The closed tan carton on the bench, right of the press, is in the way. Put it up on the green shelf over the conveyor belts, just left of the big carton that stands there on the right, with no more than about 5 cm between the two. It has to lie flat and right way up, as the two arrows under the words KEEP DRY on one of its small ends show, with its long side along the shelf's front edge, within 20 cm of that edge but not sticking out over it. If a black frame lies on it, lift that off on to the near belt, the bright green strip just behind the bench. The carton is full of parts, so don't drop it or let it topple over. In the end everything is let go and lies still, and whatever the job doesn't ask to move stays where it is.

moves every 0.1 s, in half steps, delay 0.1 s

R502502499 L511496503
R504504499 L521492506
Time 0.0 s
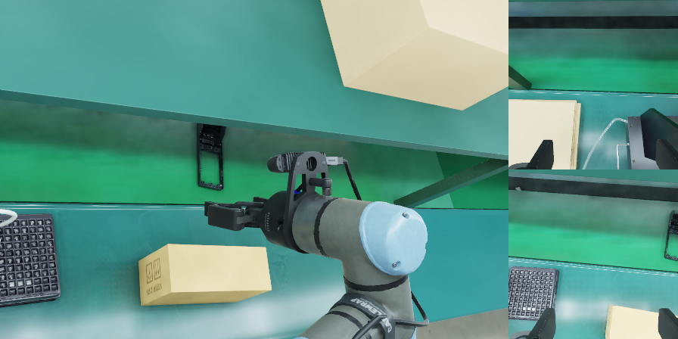C547 R603666328486589543595500531088 L433659280482587545596505527087

R511508499 L548482515
R513510498 L563474519
R522514496 L594464527500500500490
R525518493 L608460531500500500490
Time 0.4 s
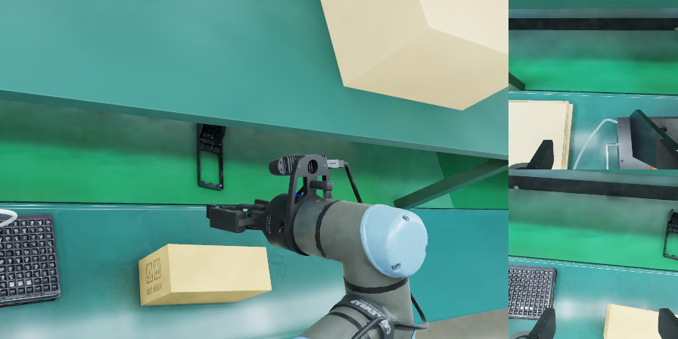C547 R605668328486589543595500531088 L444656283483588545596505527087

R533522493500500500494 L629460535500500500484
R538524493500500500494 L633462536500500500493
R545526491497506510492 L641468537500500500487
R547528489492512519500 L641472537500500500492
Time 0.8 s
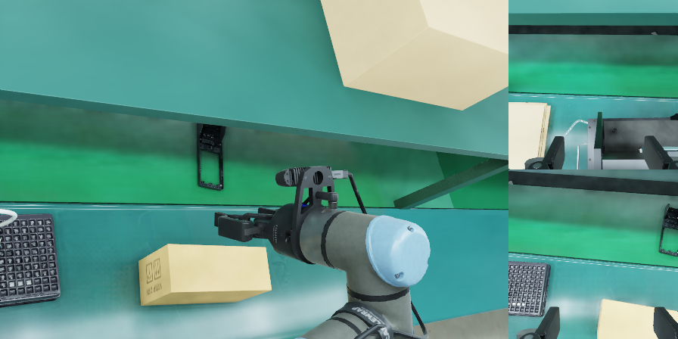C547 R612672327486589542595501531082 L468649290483588545596505527071

R554530487490518526494 L644482535501500502485
R558530488487520528500 L642488535501500502491
R565534486487522529493 L643502533500500500483
R569536487486522531500 L643510531500500500491
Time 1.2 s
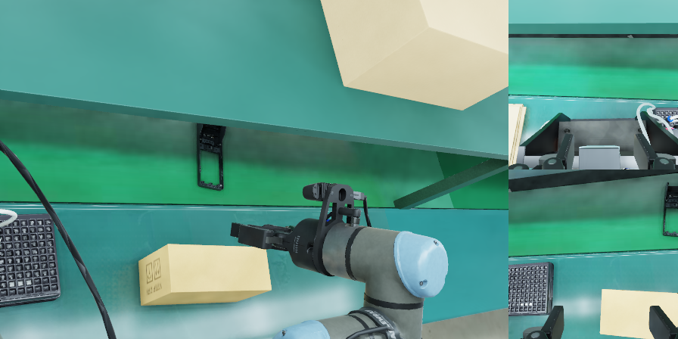C547 R622677324475589538596520518075 L494647296482587545596506527055

R576540485486522531494 L642524528505518506481
R580540485486524533500 L642534528509538511490
R585544482485524535493 L637550525512554514480
R589546483485526535500 L635558522512556514490
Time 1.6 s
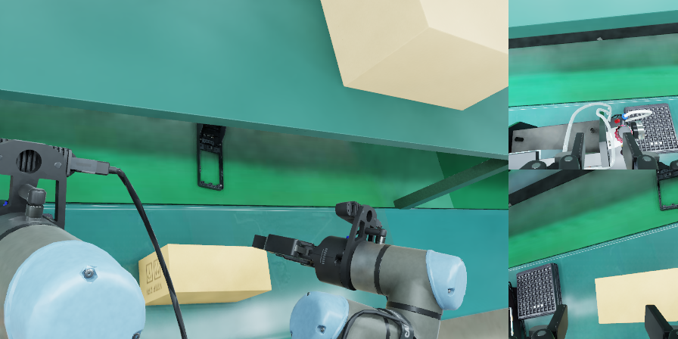C547 R636685321462586535592540501069 L520653301487584552599510509037

R591550484485526535492 L628570518514558517479
R593550484485526537500 L624578517514558517489
R592550486485526537493 L617590513514560517479
R593552489485526537500 L612596509512558516489
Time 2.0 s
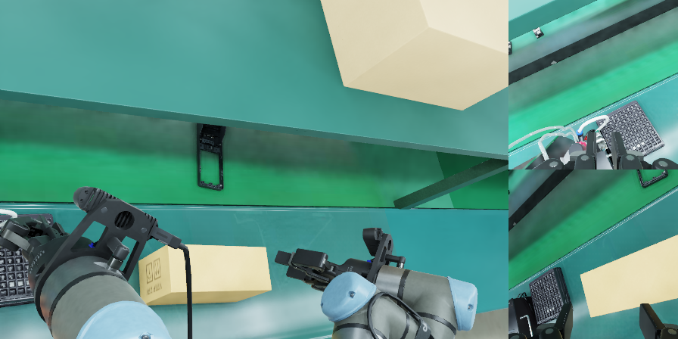C547 R653694318448578534578560482061 L542667305499579562595521475016

R588556491485526535500 L606602507512558516489
R588560491485526535500 L603606506512558514500
R583564494485526535500 L599612503512558514500
R583566496485526535500 L596614502512558514500
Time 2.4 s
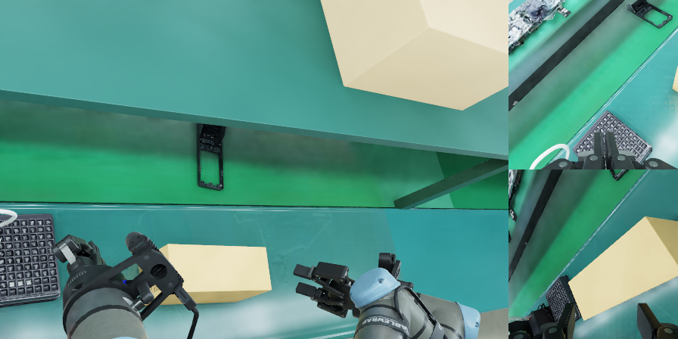C547 R669705316438569536559572464057 L561686306516574565577532445005

R578570499485524535500 L594616501514556517495
R575572500485524535500 L592618501514556517514
R570578504485524535500 L592618499514556517500
R565582507485526535500 L592618499512558516500
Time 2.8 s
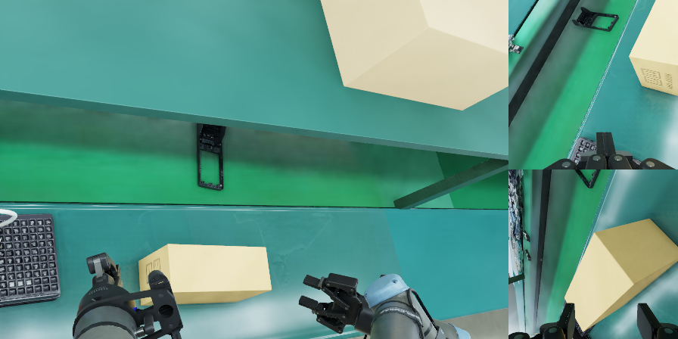C547 R682718316429558541535579449057 L578707306531571563549545425014

R555582511486524533500 L586608499510554514490
R547578510487522529500 L580598499510548514485
R534564510492514520500 L565576499507538511486
R528556511496510513500 L554564500508530509500
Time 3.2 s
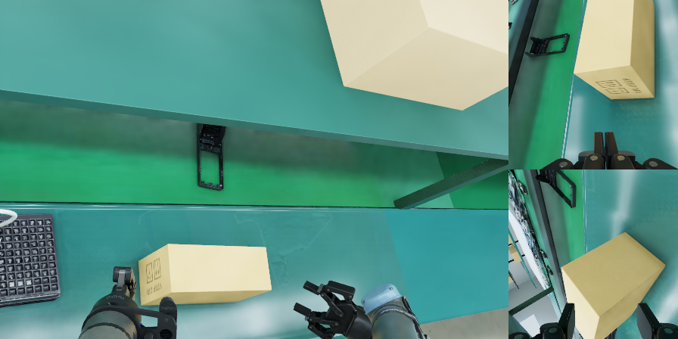C547 R691733318425547546512578439057 L592725306543571556520553418004

R519538508 L537542501503516503500
R513528506 L527528502502508501500
R505512504 L513512500
R503506503 L506504502
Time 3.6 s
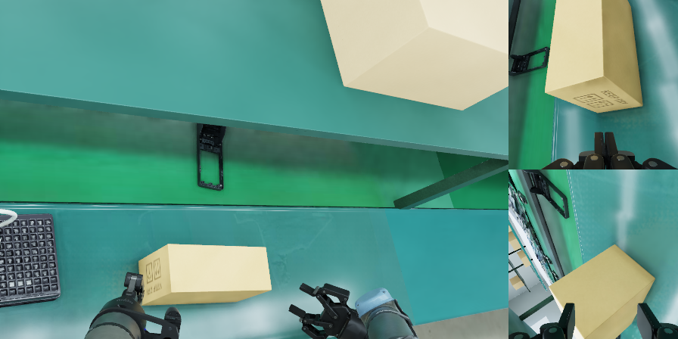C547 R693738319425546547509579439057 L598731306546571553513554417004

hold
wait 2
R493506508 L505510510
R484514518 L507522517
R462532535 L519548535
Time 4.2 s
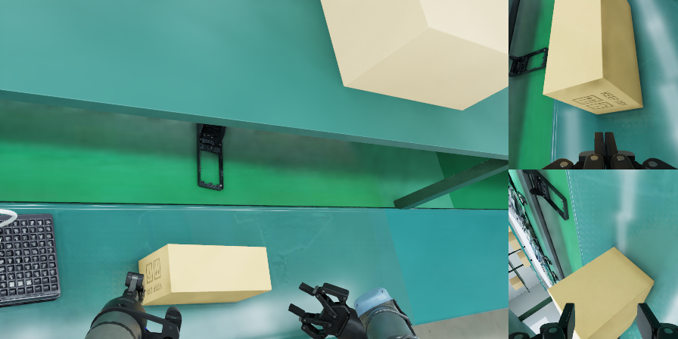C547 R693739321425546548509579439057 L598733307547570553513554417004

R446544546 L525564547
R433550549 L534574554
R430546546 L535568550
R436536533 L534554540
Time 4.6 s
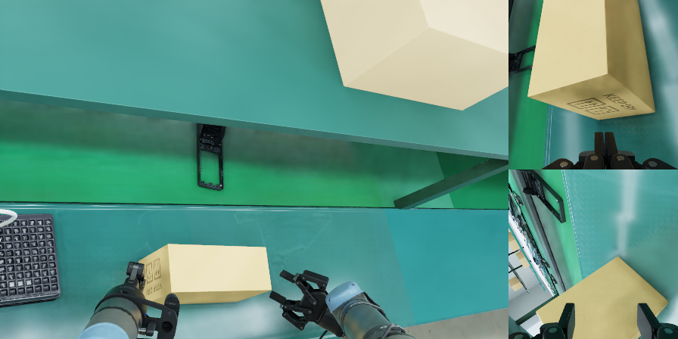C547 R682747329425546548509579439057 L604745316547570554513554417004

R444526525 L532542531
R461516511 L526524518
R471510506 L521514513
R480504498 L515502507
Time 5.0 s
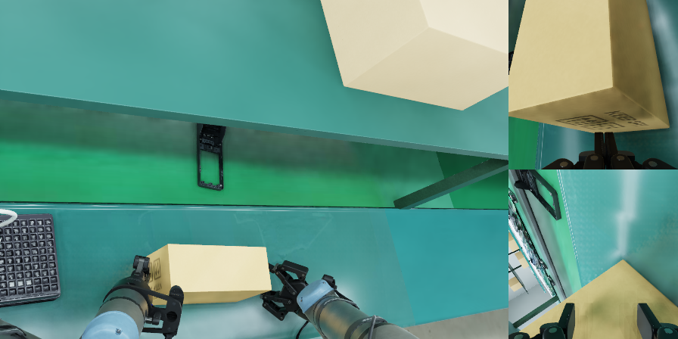C547 R674751332425546548509579439057 L609750320547570553513554417004

R482500499 L515502505
R488498498 L512500502
R490498499 L510502501
R492500498 L506500500
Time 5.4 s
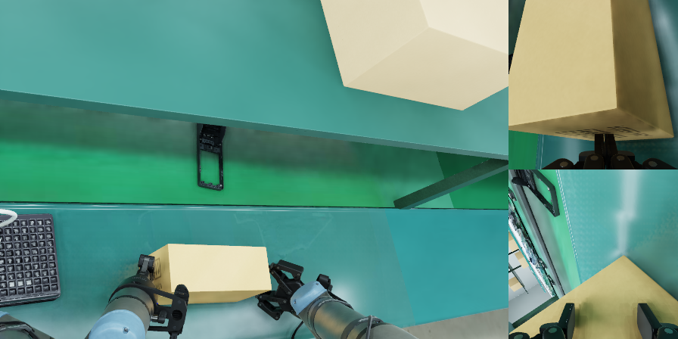C547 R672751332425546548509579439058 L611750321546570554513554417004

R492500498 L506500500
R494500498 L504500499
R494500498 L504500499
R496500499
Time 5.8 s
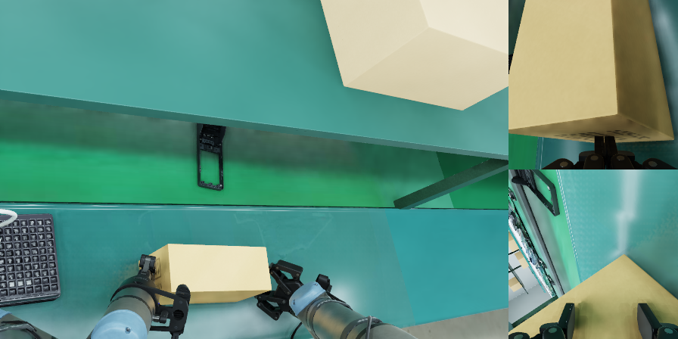C547 R672751332425546548509579439058 L611750321546571554513554417004

R496500499
R496500499
R496500499
R496500499
R496500499
R496500499
R496500499
R496500499
R496500499
R496500499
R496492499 L502494499
R498486499498498499500 L501486496
R498478499494496498500 L502478494498498499496
R498478501488496498500 L504472495496498499514
R498476499480496496500 L504474495
R498478499472498496500 L505472497496498499500
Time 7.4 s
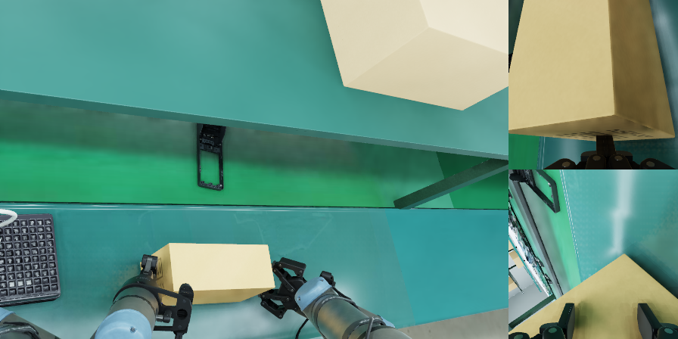C547 R672747332425550543511575434058 L611747320545572553514552416014

R496478499462496493500 L506472495497496497490
R498478499458496494500 L506470494495496496486
R496480499454496492500 L506472494495496496487
R496482499454496492500 L507474492494496498500
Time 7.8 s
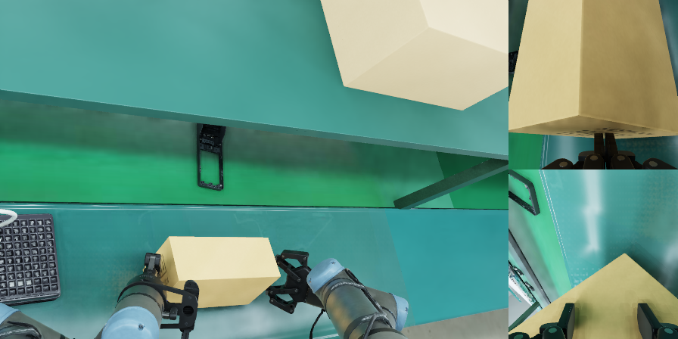C547 R672744332426562528516556418058 L611743319545573552517549415004

R496486499453494490500 L507480492494496498500
R498488499453494490500 L505484491494496498500
R499494498453494490500 L506488494495496496496
R498498499453496490500 L506490494495496496514
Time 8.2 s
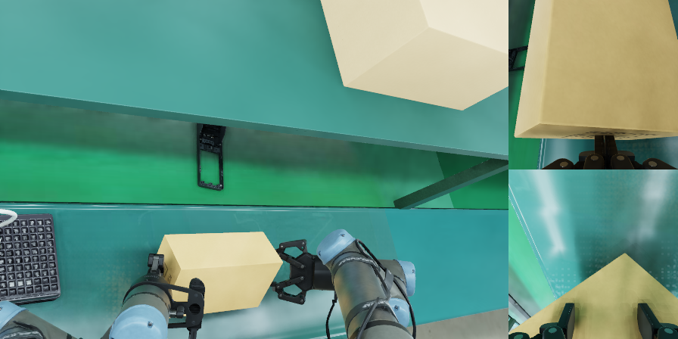C547 R672741332430572505522528407058 L611741318544575550520546413004

R498502499453494488500 L506496494494494498500
R496504499452494487500 L505500491494494498500
R497510497452494487500 L507504490494494498490
R497514497452494487500 L507506492495496496486
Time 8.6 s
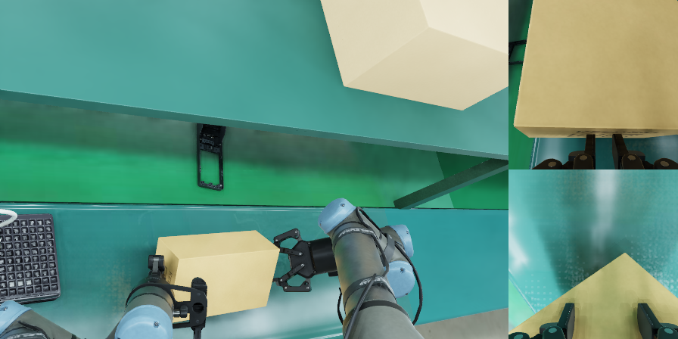C547 R672742332437575481526498404058 L612741316542577549524542413017

R497518497453494488500 L507512492493496496487
R496518499453494488500 L507516492493496496500
R496522499453494488500 L505522491492494498500
R498524499456494487500 L505526491494494498500
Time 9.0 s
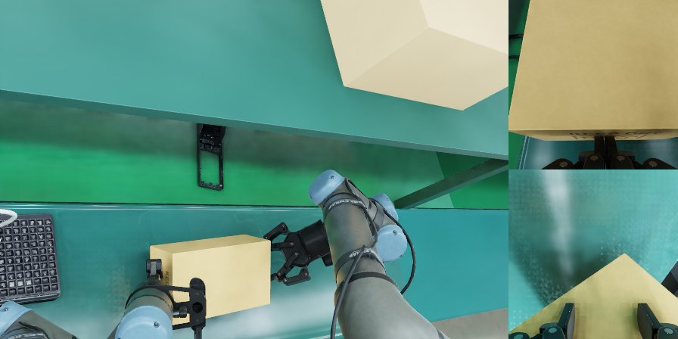C547 R672746332444571457528468410058 L612744315542578547528538412004

R496526499460496488500 L504528493496496499496
R499524498464496489500 L504526493497496497514
R496522499469498491500 L504522495
R498520499473498492500 L504520495497498497500
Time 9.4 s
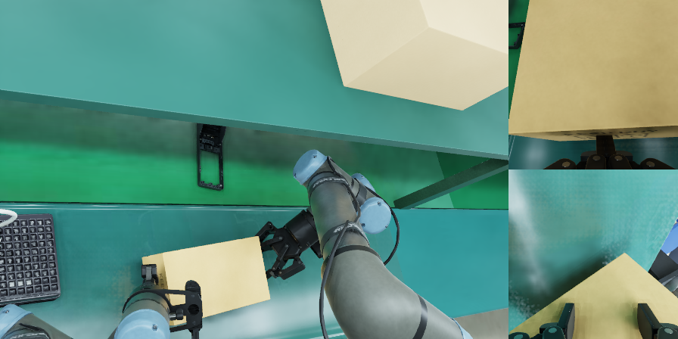C547 R672750332450564442527448419058 L612749314541579546530536412007

R494520498481498494500 L506520495497498497490
R496522499487496496500 L506522494497496497486
R496518499494496498500 L506518495498498499487
R496514499 L507512498
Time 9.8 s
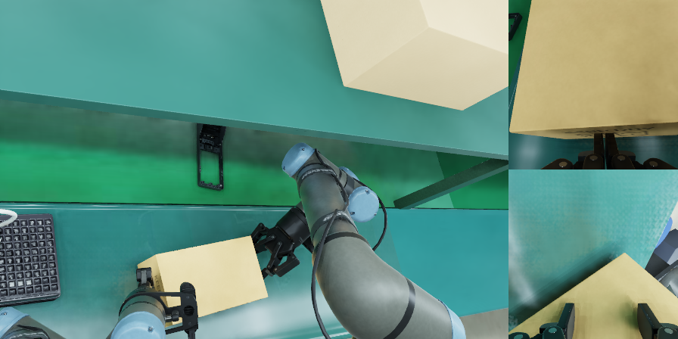C547 R672754332454559434527438426058 L613754313541579545533533412004

R498506499 L504504499
R498504499
hold
hold
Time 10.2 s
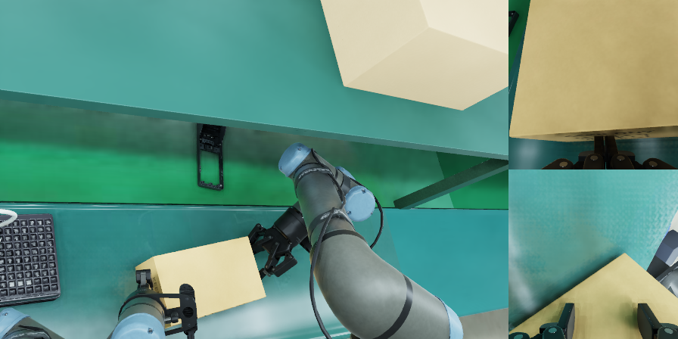C547 R672755332454559434527438426058 L613754313541580545532533411004

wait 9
R498502499 L500500500
R500506500 L498504499
R504504501 L494504498
R508502502 L493502496
R515500505 L485502493
R519500506 L483498493
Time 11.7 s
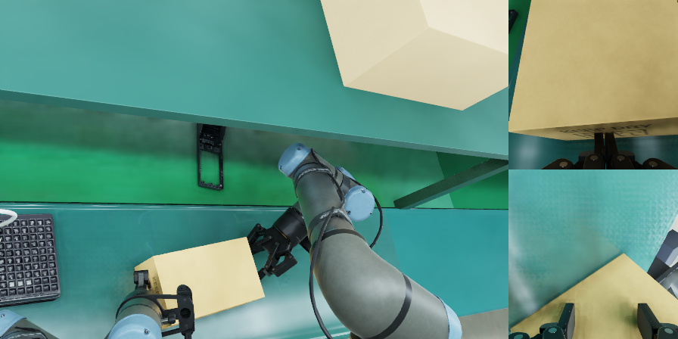C547 R673756332454559434527438426058 L612755312541580545532533411004

R521500506506498502500 L485498495
R519500506512498502500 L492498498
R515502507526496504500 L494500498
R513502506536494505500 L497500497501498498496
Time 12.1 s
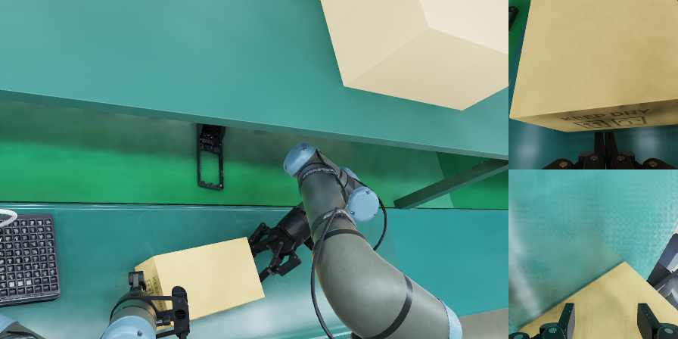C547 R676756334454563437528443423058 L610755312541579545532533411004

R506502506546494506500 L497500497500498500514
R503502505553494506500 L501500498
R499502504555494506500 L499504496
R499502502555494506500 L501502498500498500490
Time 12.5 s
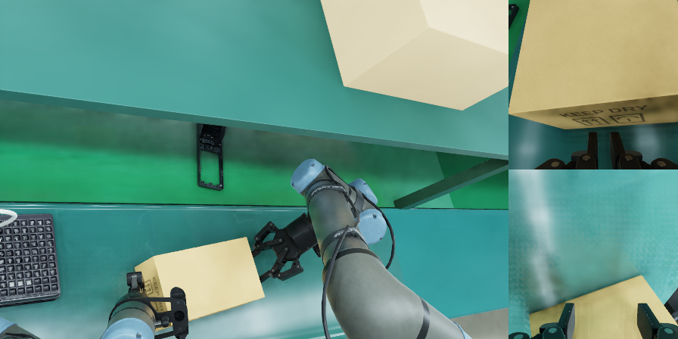C547 R677757335453576455533467411058 L609755311541580545533533412016

R501502502555496506500 L501502498500498500486
R499500502556498507500 L501504498500498500487
R499500502549498504500
R499500502541500504500 L501504498
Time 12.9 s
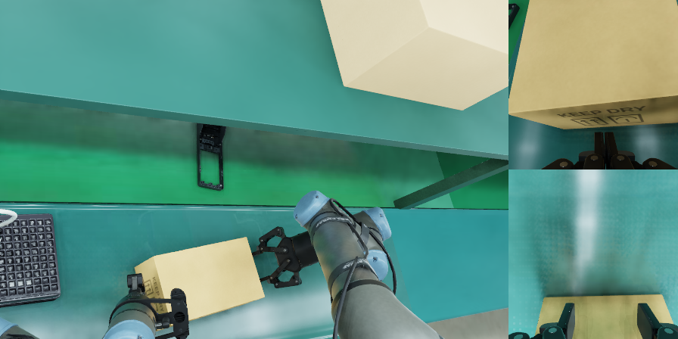C547 R677757336451586485536505407058 L609756311540579546534533412004

R499500502527500502500
R500498500520500504500
R500498500508500500500
hold
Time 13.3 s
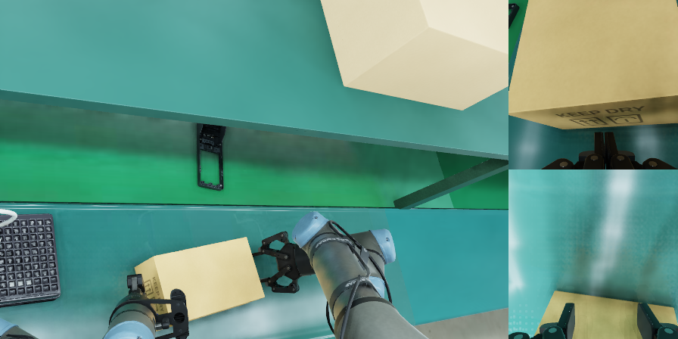C547 R677757336449586497536518408058 L610756311540579546534533412004

hold
hold
hold
R491498495 L502500501
R483498495 L505498504
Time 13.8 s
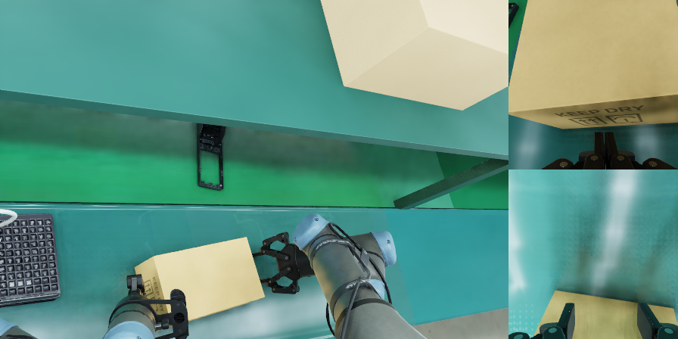C547 R677757336450586497535518408058 L609756311540579546534533412004

R477498493 L511498505
R477500493 L513498506
R481500492 L513500504
R485500495 L511500505
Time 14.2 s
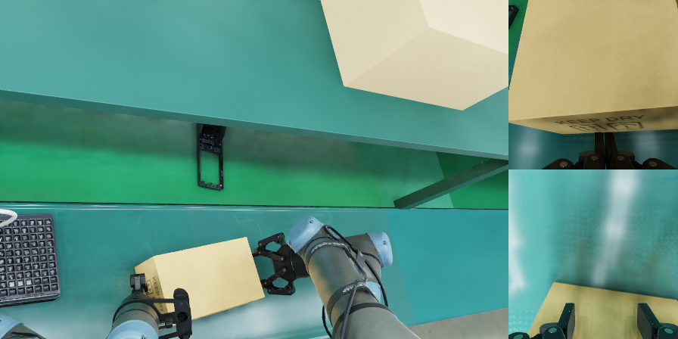C547 R673757335450586497536518408058 L611756311540579546534533412004

R490500497 L509500505
R492500498 L507500504
R492500498 L506500502
R492500498 L506500502
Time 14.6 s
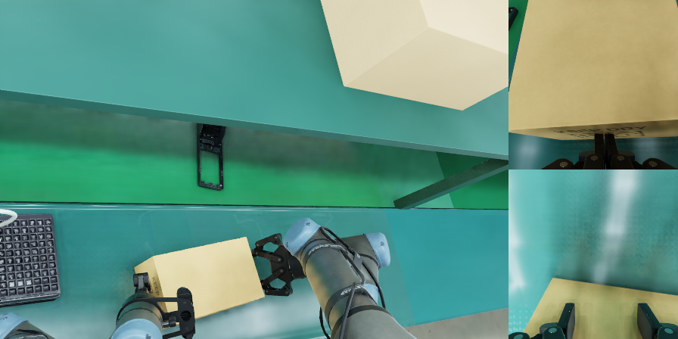C547 R671757334450587497536518408058 L613756312540579546534533412004

R494500498 L504500501
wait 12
R498492499 L502492501
R500484500 L503484503
R502466501 L505464504
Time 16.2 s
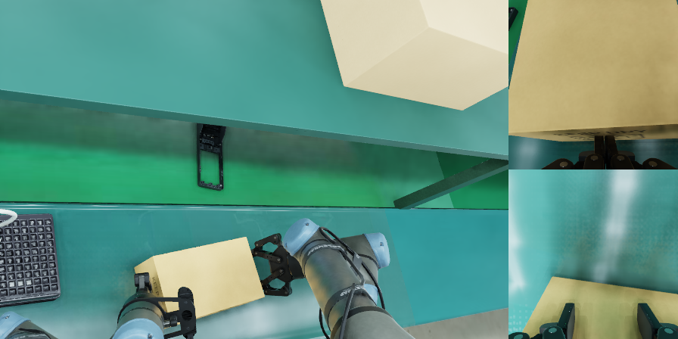C547 R671756334450587497535517408058 L613756312540580545534533412004

R503452503 L508446507
R505432504 L508424507
R505420506 L508414507
R505402504 L508394509
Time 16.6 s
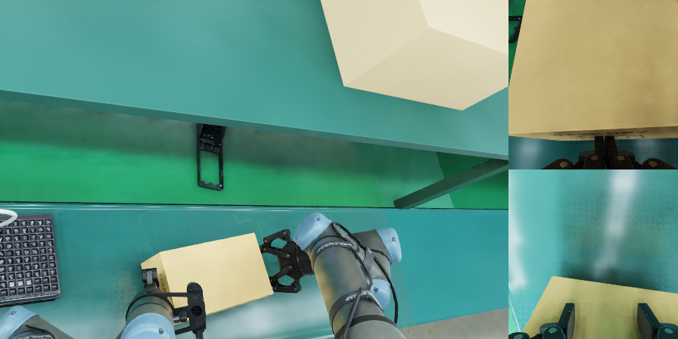C547 R672745335450587497535517408058 L614745313540580545534533412004

R503392503 L508386509
R502384501500502500500 L504376507502504499496
R498384499500504500500 L500378506502504499514
R497384497499506502500 L496376507502506499500
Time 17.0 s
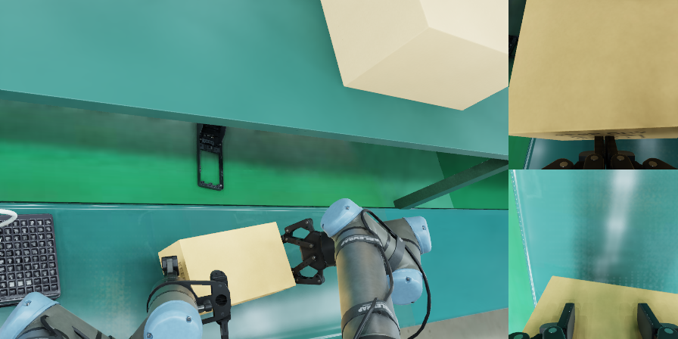C547 R673726335450587498535517408058 L614725314540580545533533411001

R493384496 L495378509
R489384495499506502500 L493376508502506499490
R487384494500506500500 L489378507502506499486
R483384495500508500500 L484378505502508499487
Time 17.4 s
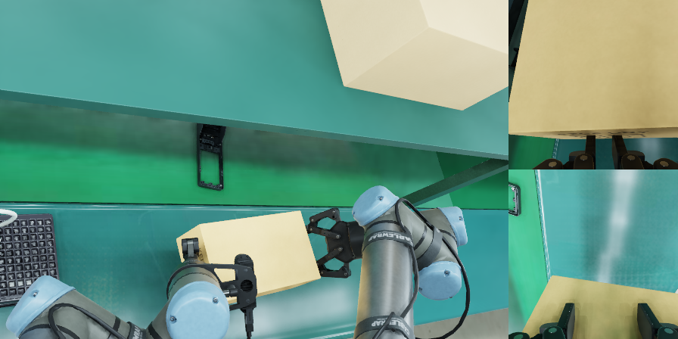C547 R672705334450587500531517407058 L612705315541580544530534411005

R477384493499506502500 L484378505501508498500
R479400494502506501500 L482394505501508498500
R481416494 L484410505501506498500
R485444495500504500500 L487438502
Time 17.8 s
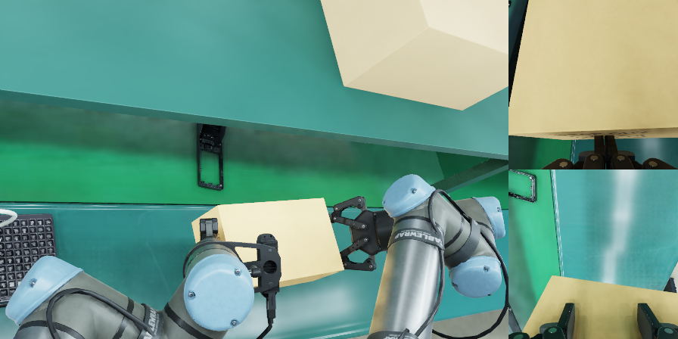C547 R669688333450587501528518406058 L609688316543580542527533410004

R488458498 L491454503
R492480500 L498476501
R496490501 L500486500
R498498501 L502494499
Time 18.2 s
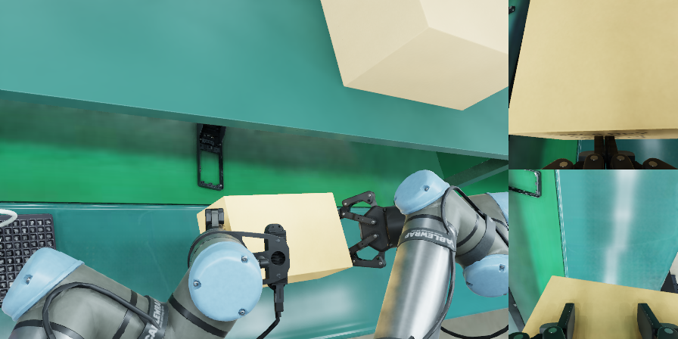C547 R667682333450587502527517405058 L607681316544580542526533409004

L502494499
L502496499
L502496499
L502494499
L502494499
L502494499
L502494499
L502494499
L502494499
L502494499
R494488500 L498484499502504499495
R492476500 L496474501502504499514
R486452498499504502500 L486448504
R480436498 L482432505500504500500
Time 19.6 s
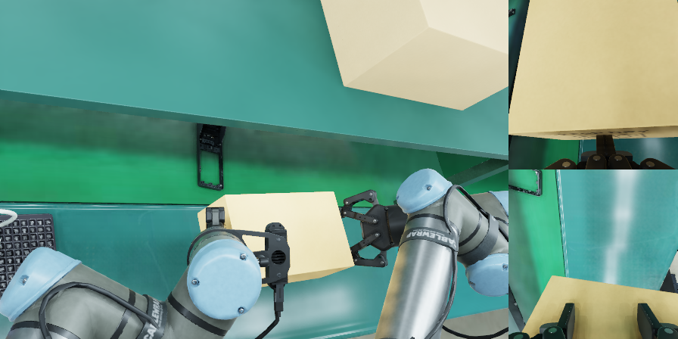C547 R667679333450587502526517405058 L606678317544580542525534409014

R465412498501506502500 L472406508501506498490
R460398500502506501500 L464394510501508498486
R451386504502506501500 L454384513502506499487
R444386506500504500500 L450382514502506499500
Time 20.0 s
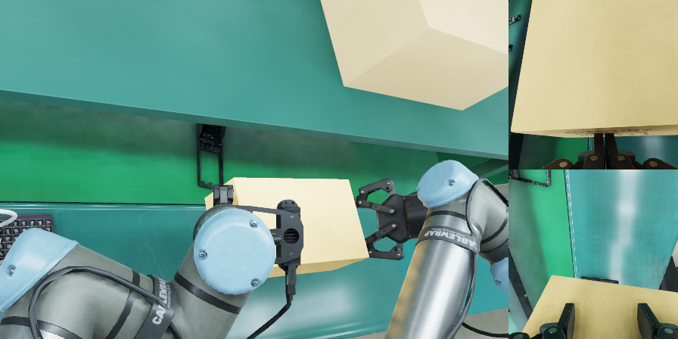C547 R660662332450586504523518404058 L599661319546579540522533408004

R437390516 L442388520
R433394521 L436390524
R424402536 L429398533
R420410543 L426406542
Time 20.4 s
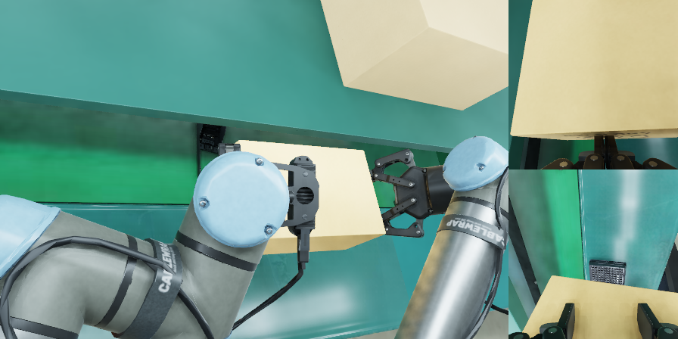C547 R649642336450587505522518404058 L588641323546579540521534408004

R416424558 L422422558
R416434569 L421432566
R416454583 L421452581
R418466592 L425464588
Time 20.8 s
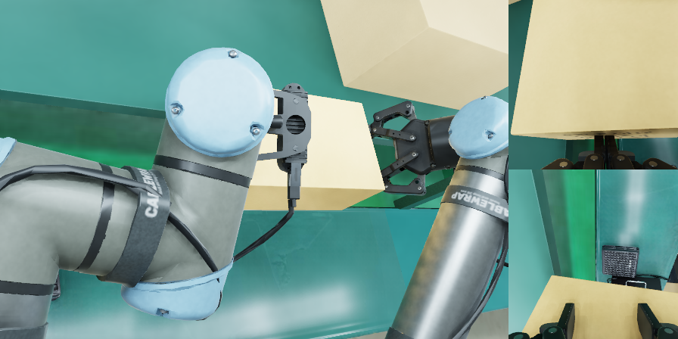C547 R634630348450587505522518404058 L573629335546579540521534408004

R424484600 L430484600
R428492606 L435492604
R436506608 L443506606
R440514609 L447512607
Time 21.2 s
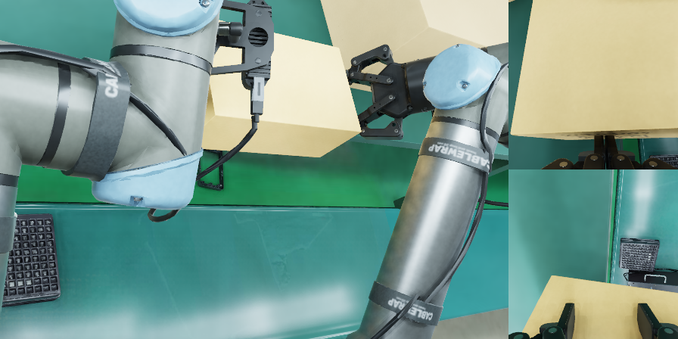C547 R621629366450587505522518404058 L560628353546579540521534408004

R451524598 L458522598
R458528590 L464524590
R470532572 L477528570
R473532563 L479528561
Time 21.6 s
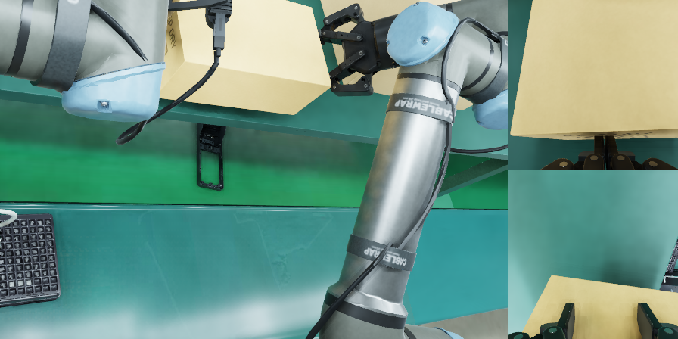C547 R614634383450587505522518404058 L553633370546579540521534408004

R485536535 L492534533
R491538516 L498536514
R498532501 L504530499
R498520499 L505516497
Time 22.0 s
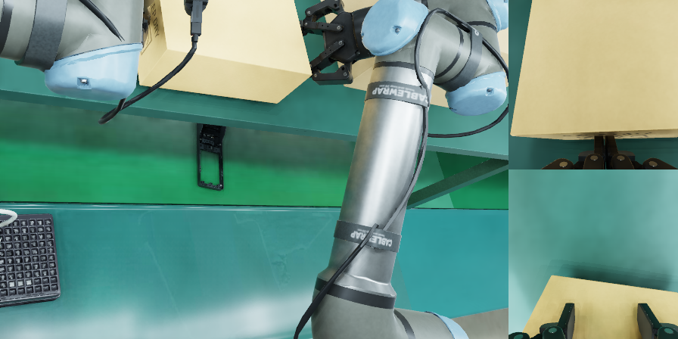C547 R612641388450587505522518404058 L551640375546579540521534408004

R500506500 L501502498
R504502499 L495502494
R506498500 L493498496
R510498503 L491498495
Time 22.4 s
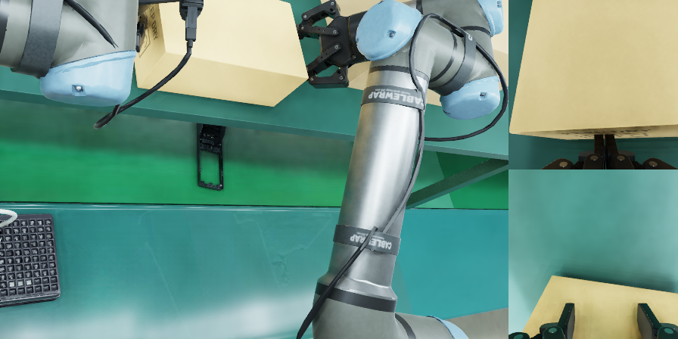C547 R613642387450587505522518404058 L551641374547579540521534408004

R505500504 L495496496
R503500503 L497496497
L499496498
L499496498
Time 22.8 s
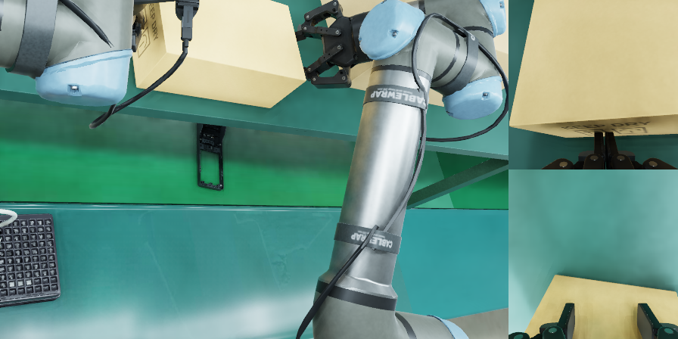C547 R614641388450586505522518404058 L550641374547579540521534408004

L499496498
L501496498
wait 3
R515478479
R529456459 L498498499
R543438436500502500509 L504498501
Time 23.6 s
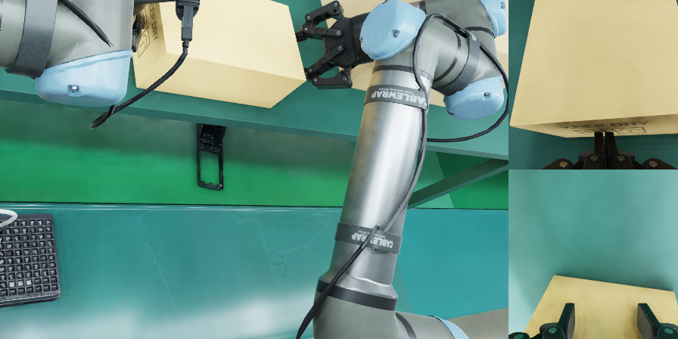C547 R616639385450586504522517404058 L550640374547579540521534408004

R545436428500502500509 L512500502
R553448428500500500515 L529500507
R558458432502500501507 L541504510
R560474441502500501513 L552504514
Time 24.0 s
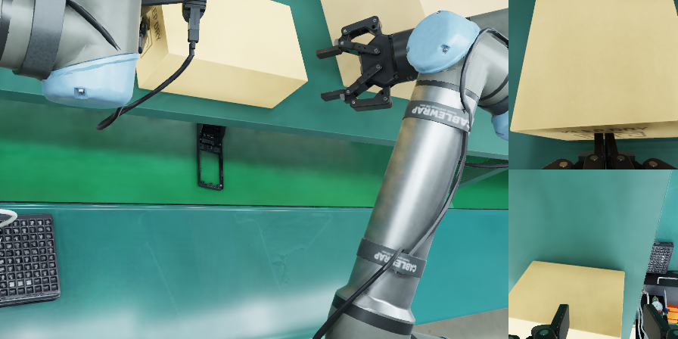C547 R625629373450586504522517404073 L554640374547579540521534408004

R559480445500500500507 L556504515
R552484453500500500512 L562502517
R547482456500500500505 L568502518
R533484468500500500507 L572504518
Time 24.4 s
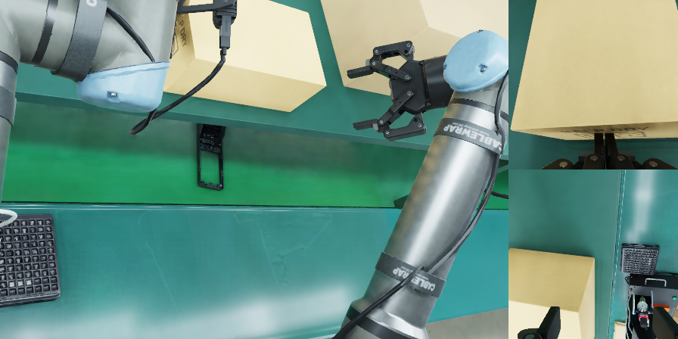C547 R635626364450586505521518404086 L564640377547579540521534408004

R522488475 L574504518
R510492488 L574504518
R504498493 L574504518
L570504517
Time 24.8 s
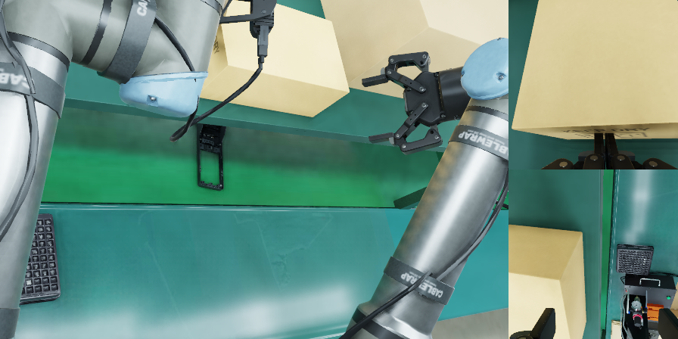C547 R638625361450586504521517404088 L578640380547579540521534408004

L566504516
L558504516
L552504514
L540504512
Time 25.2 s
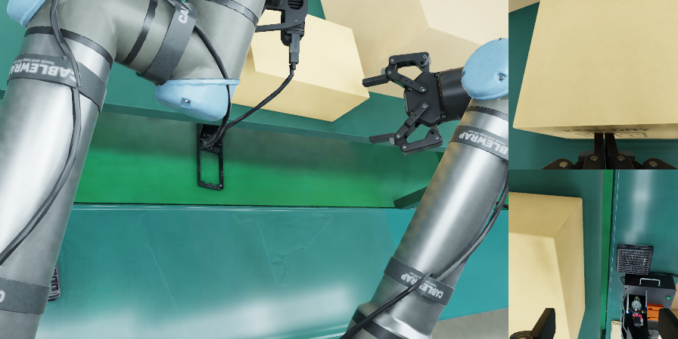C547 R638625361450586505521518404088 L588640382547579540521534408004

L533504510
L512500502
L498496493
L480482475498500499525
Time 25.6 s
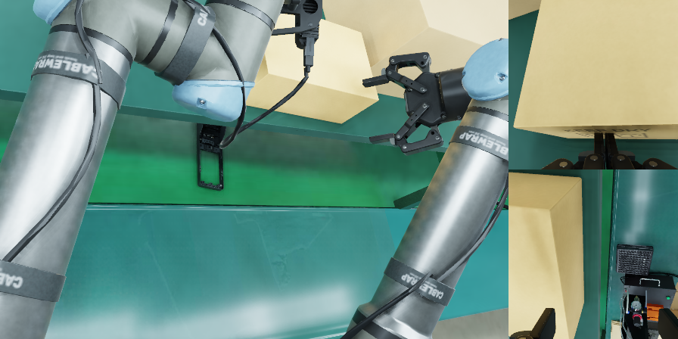C547 R638625361450586505521518404088 L591640383547579540521534408004

L472466462500500500525
L462452445500500500540
L458446437500500500540
L461450442500500500540
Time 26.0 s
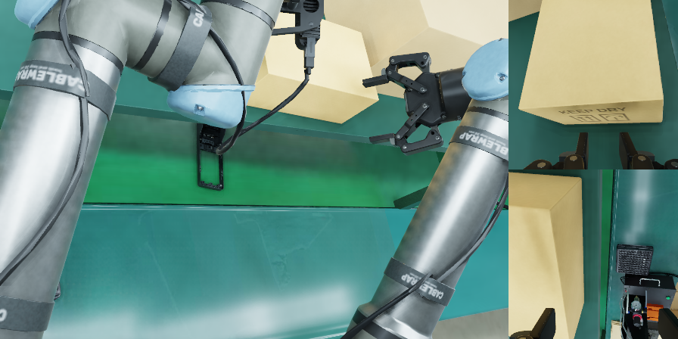C547 R638625361450586505521518404088 L585632374547579540521534408043

L468456453500500500540
L480474471500500500531
L486482479500500500518
L494492492500500500505
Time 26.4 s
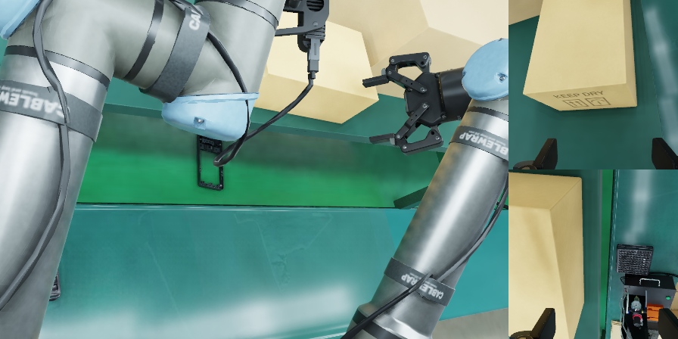C547 R638625361450586505521518404088 L581626367547579540521534408087

L497498497
hold
L499504502
L501504502
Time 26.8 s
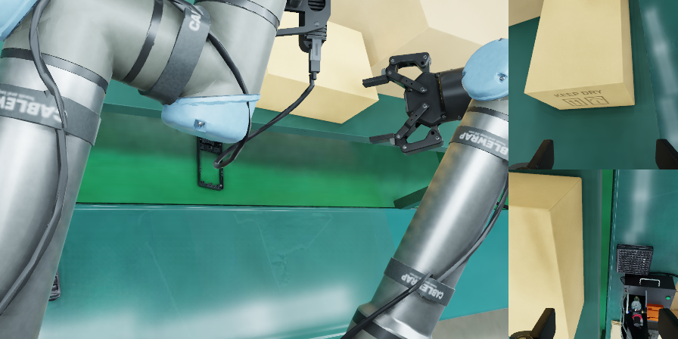C547 R638625361450586505521518404088 L581625367547579540521534408087

L501504502
hold
hold
hold
hold
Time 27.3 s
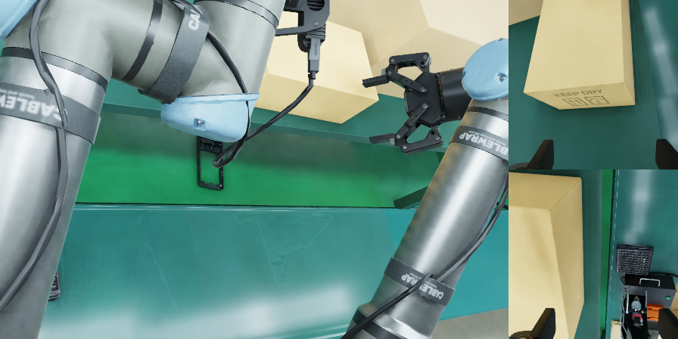C547 R638625361450586505521518404088 L581625367547579540521534408087

hold
hold
hold
hold
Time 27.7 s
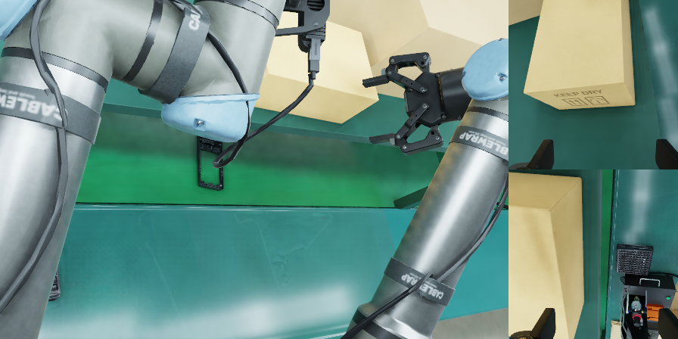C547 R638625361450586505521518404088 L581625367547579540521534408087

hold
hold
hold
hold
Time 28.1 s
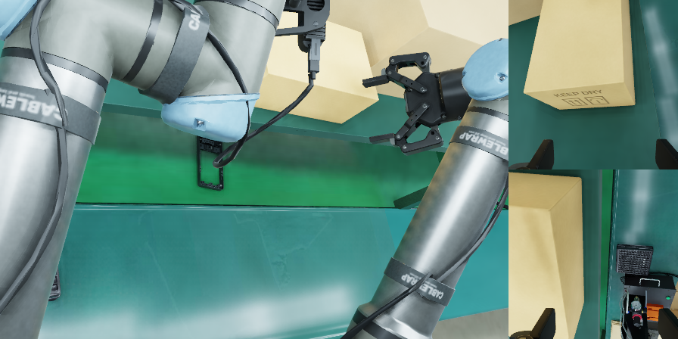C547 R638625361450586505521518404088 L581625367547579540521534408087

hold
hold
hold
hold
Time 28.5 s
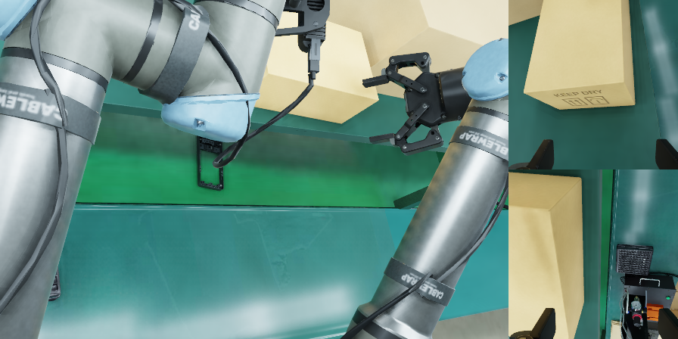C547 R638625361450586505521518404088 L581625367547579540521534408087

done
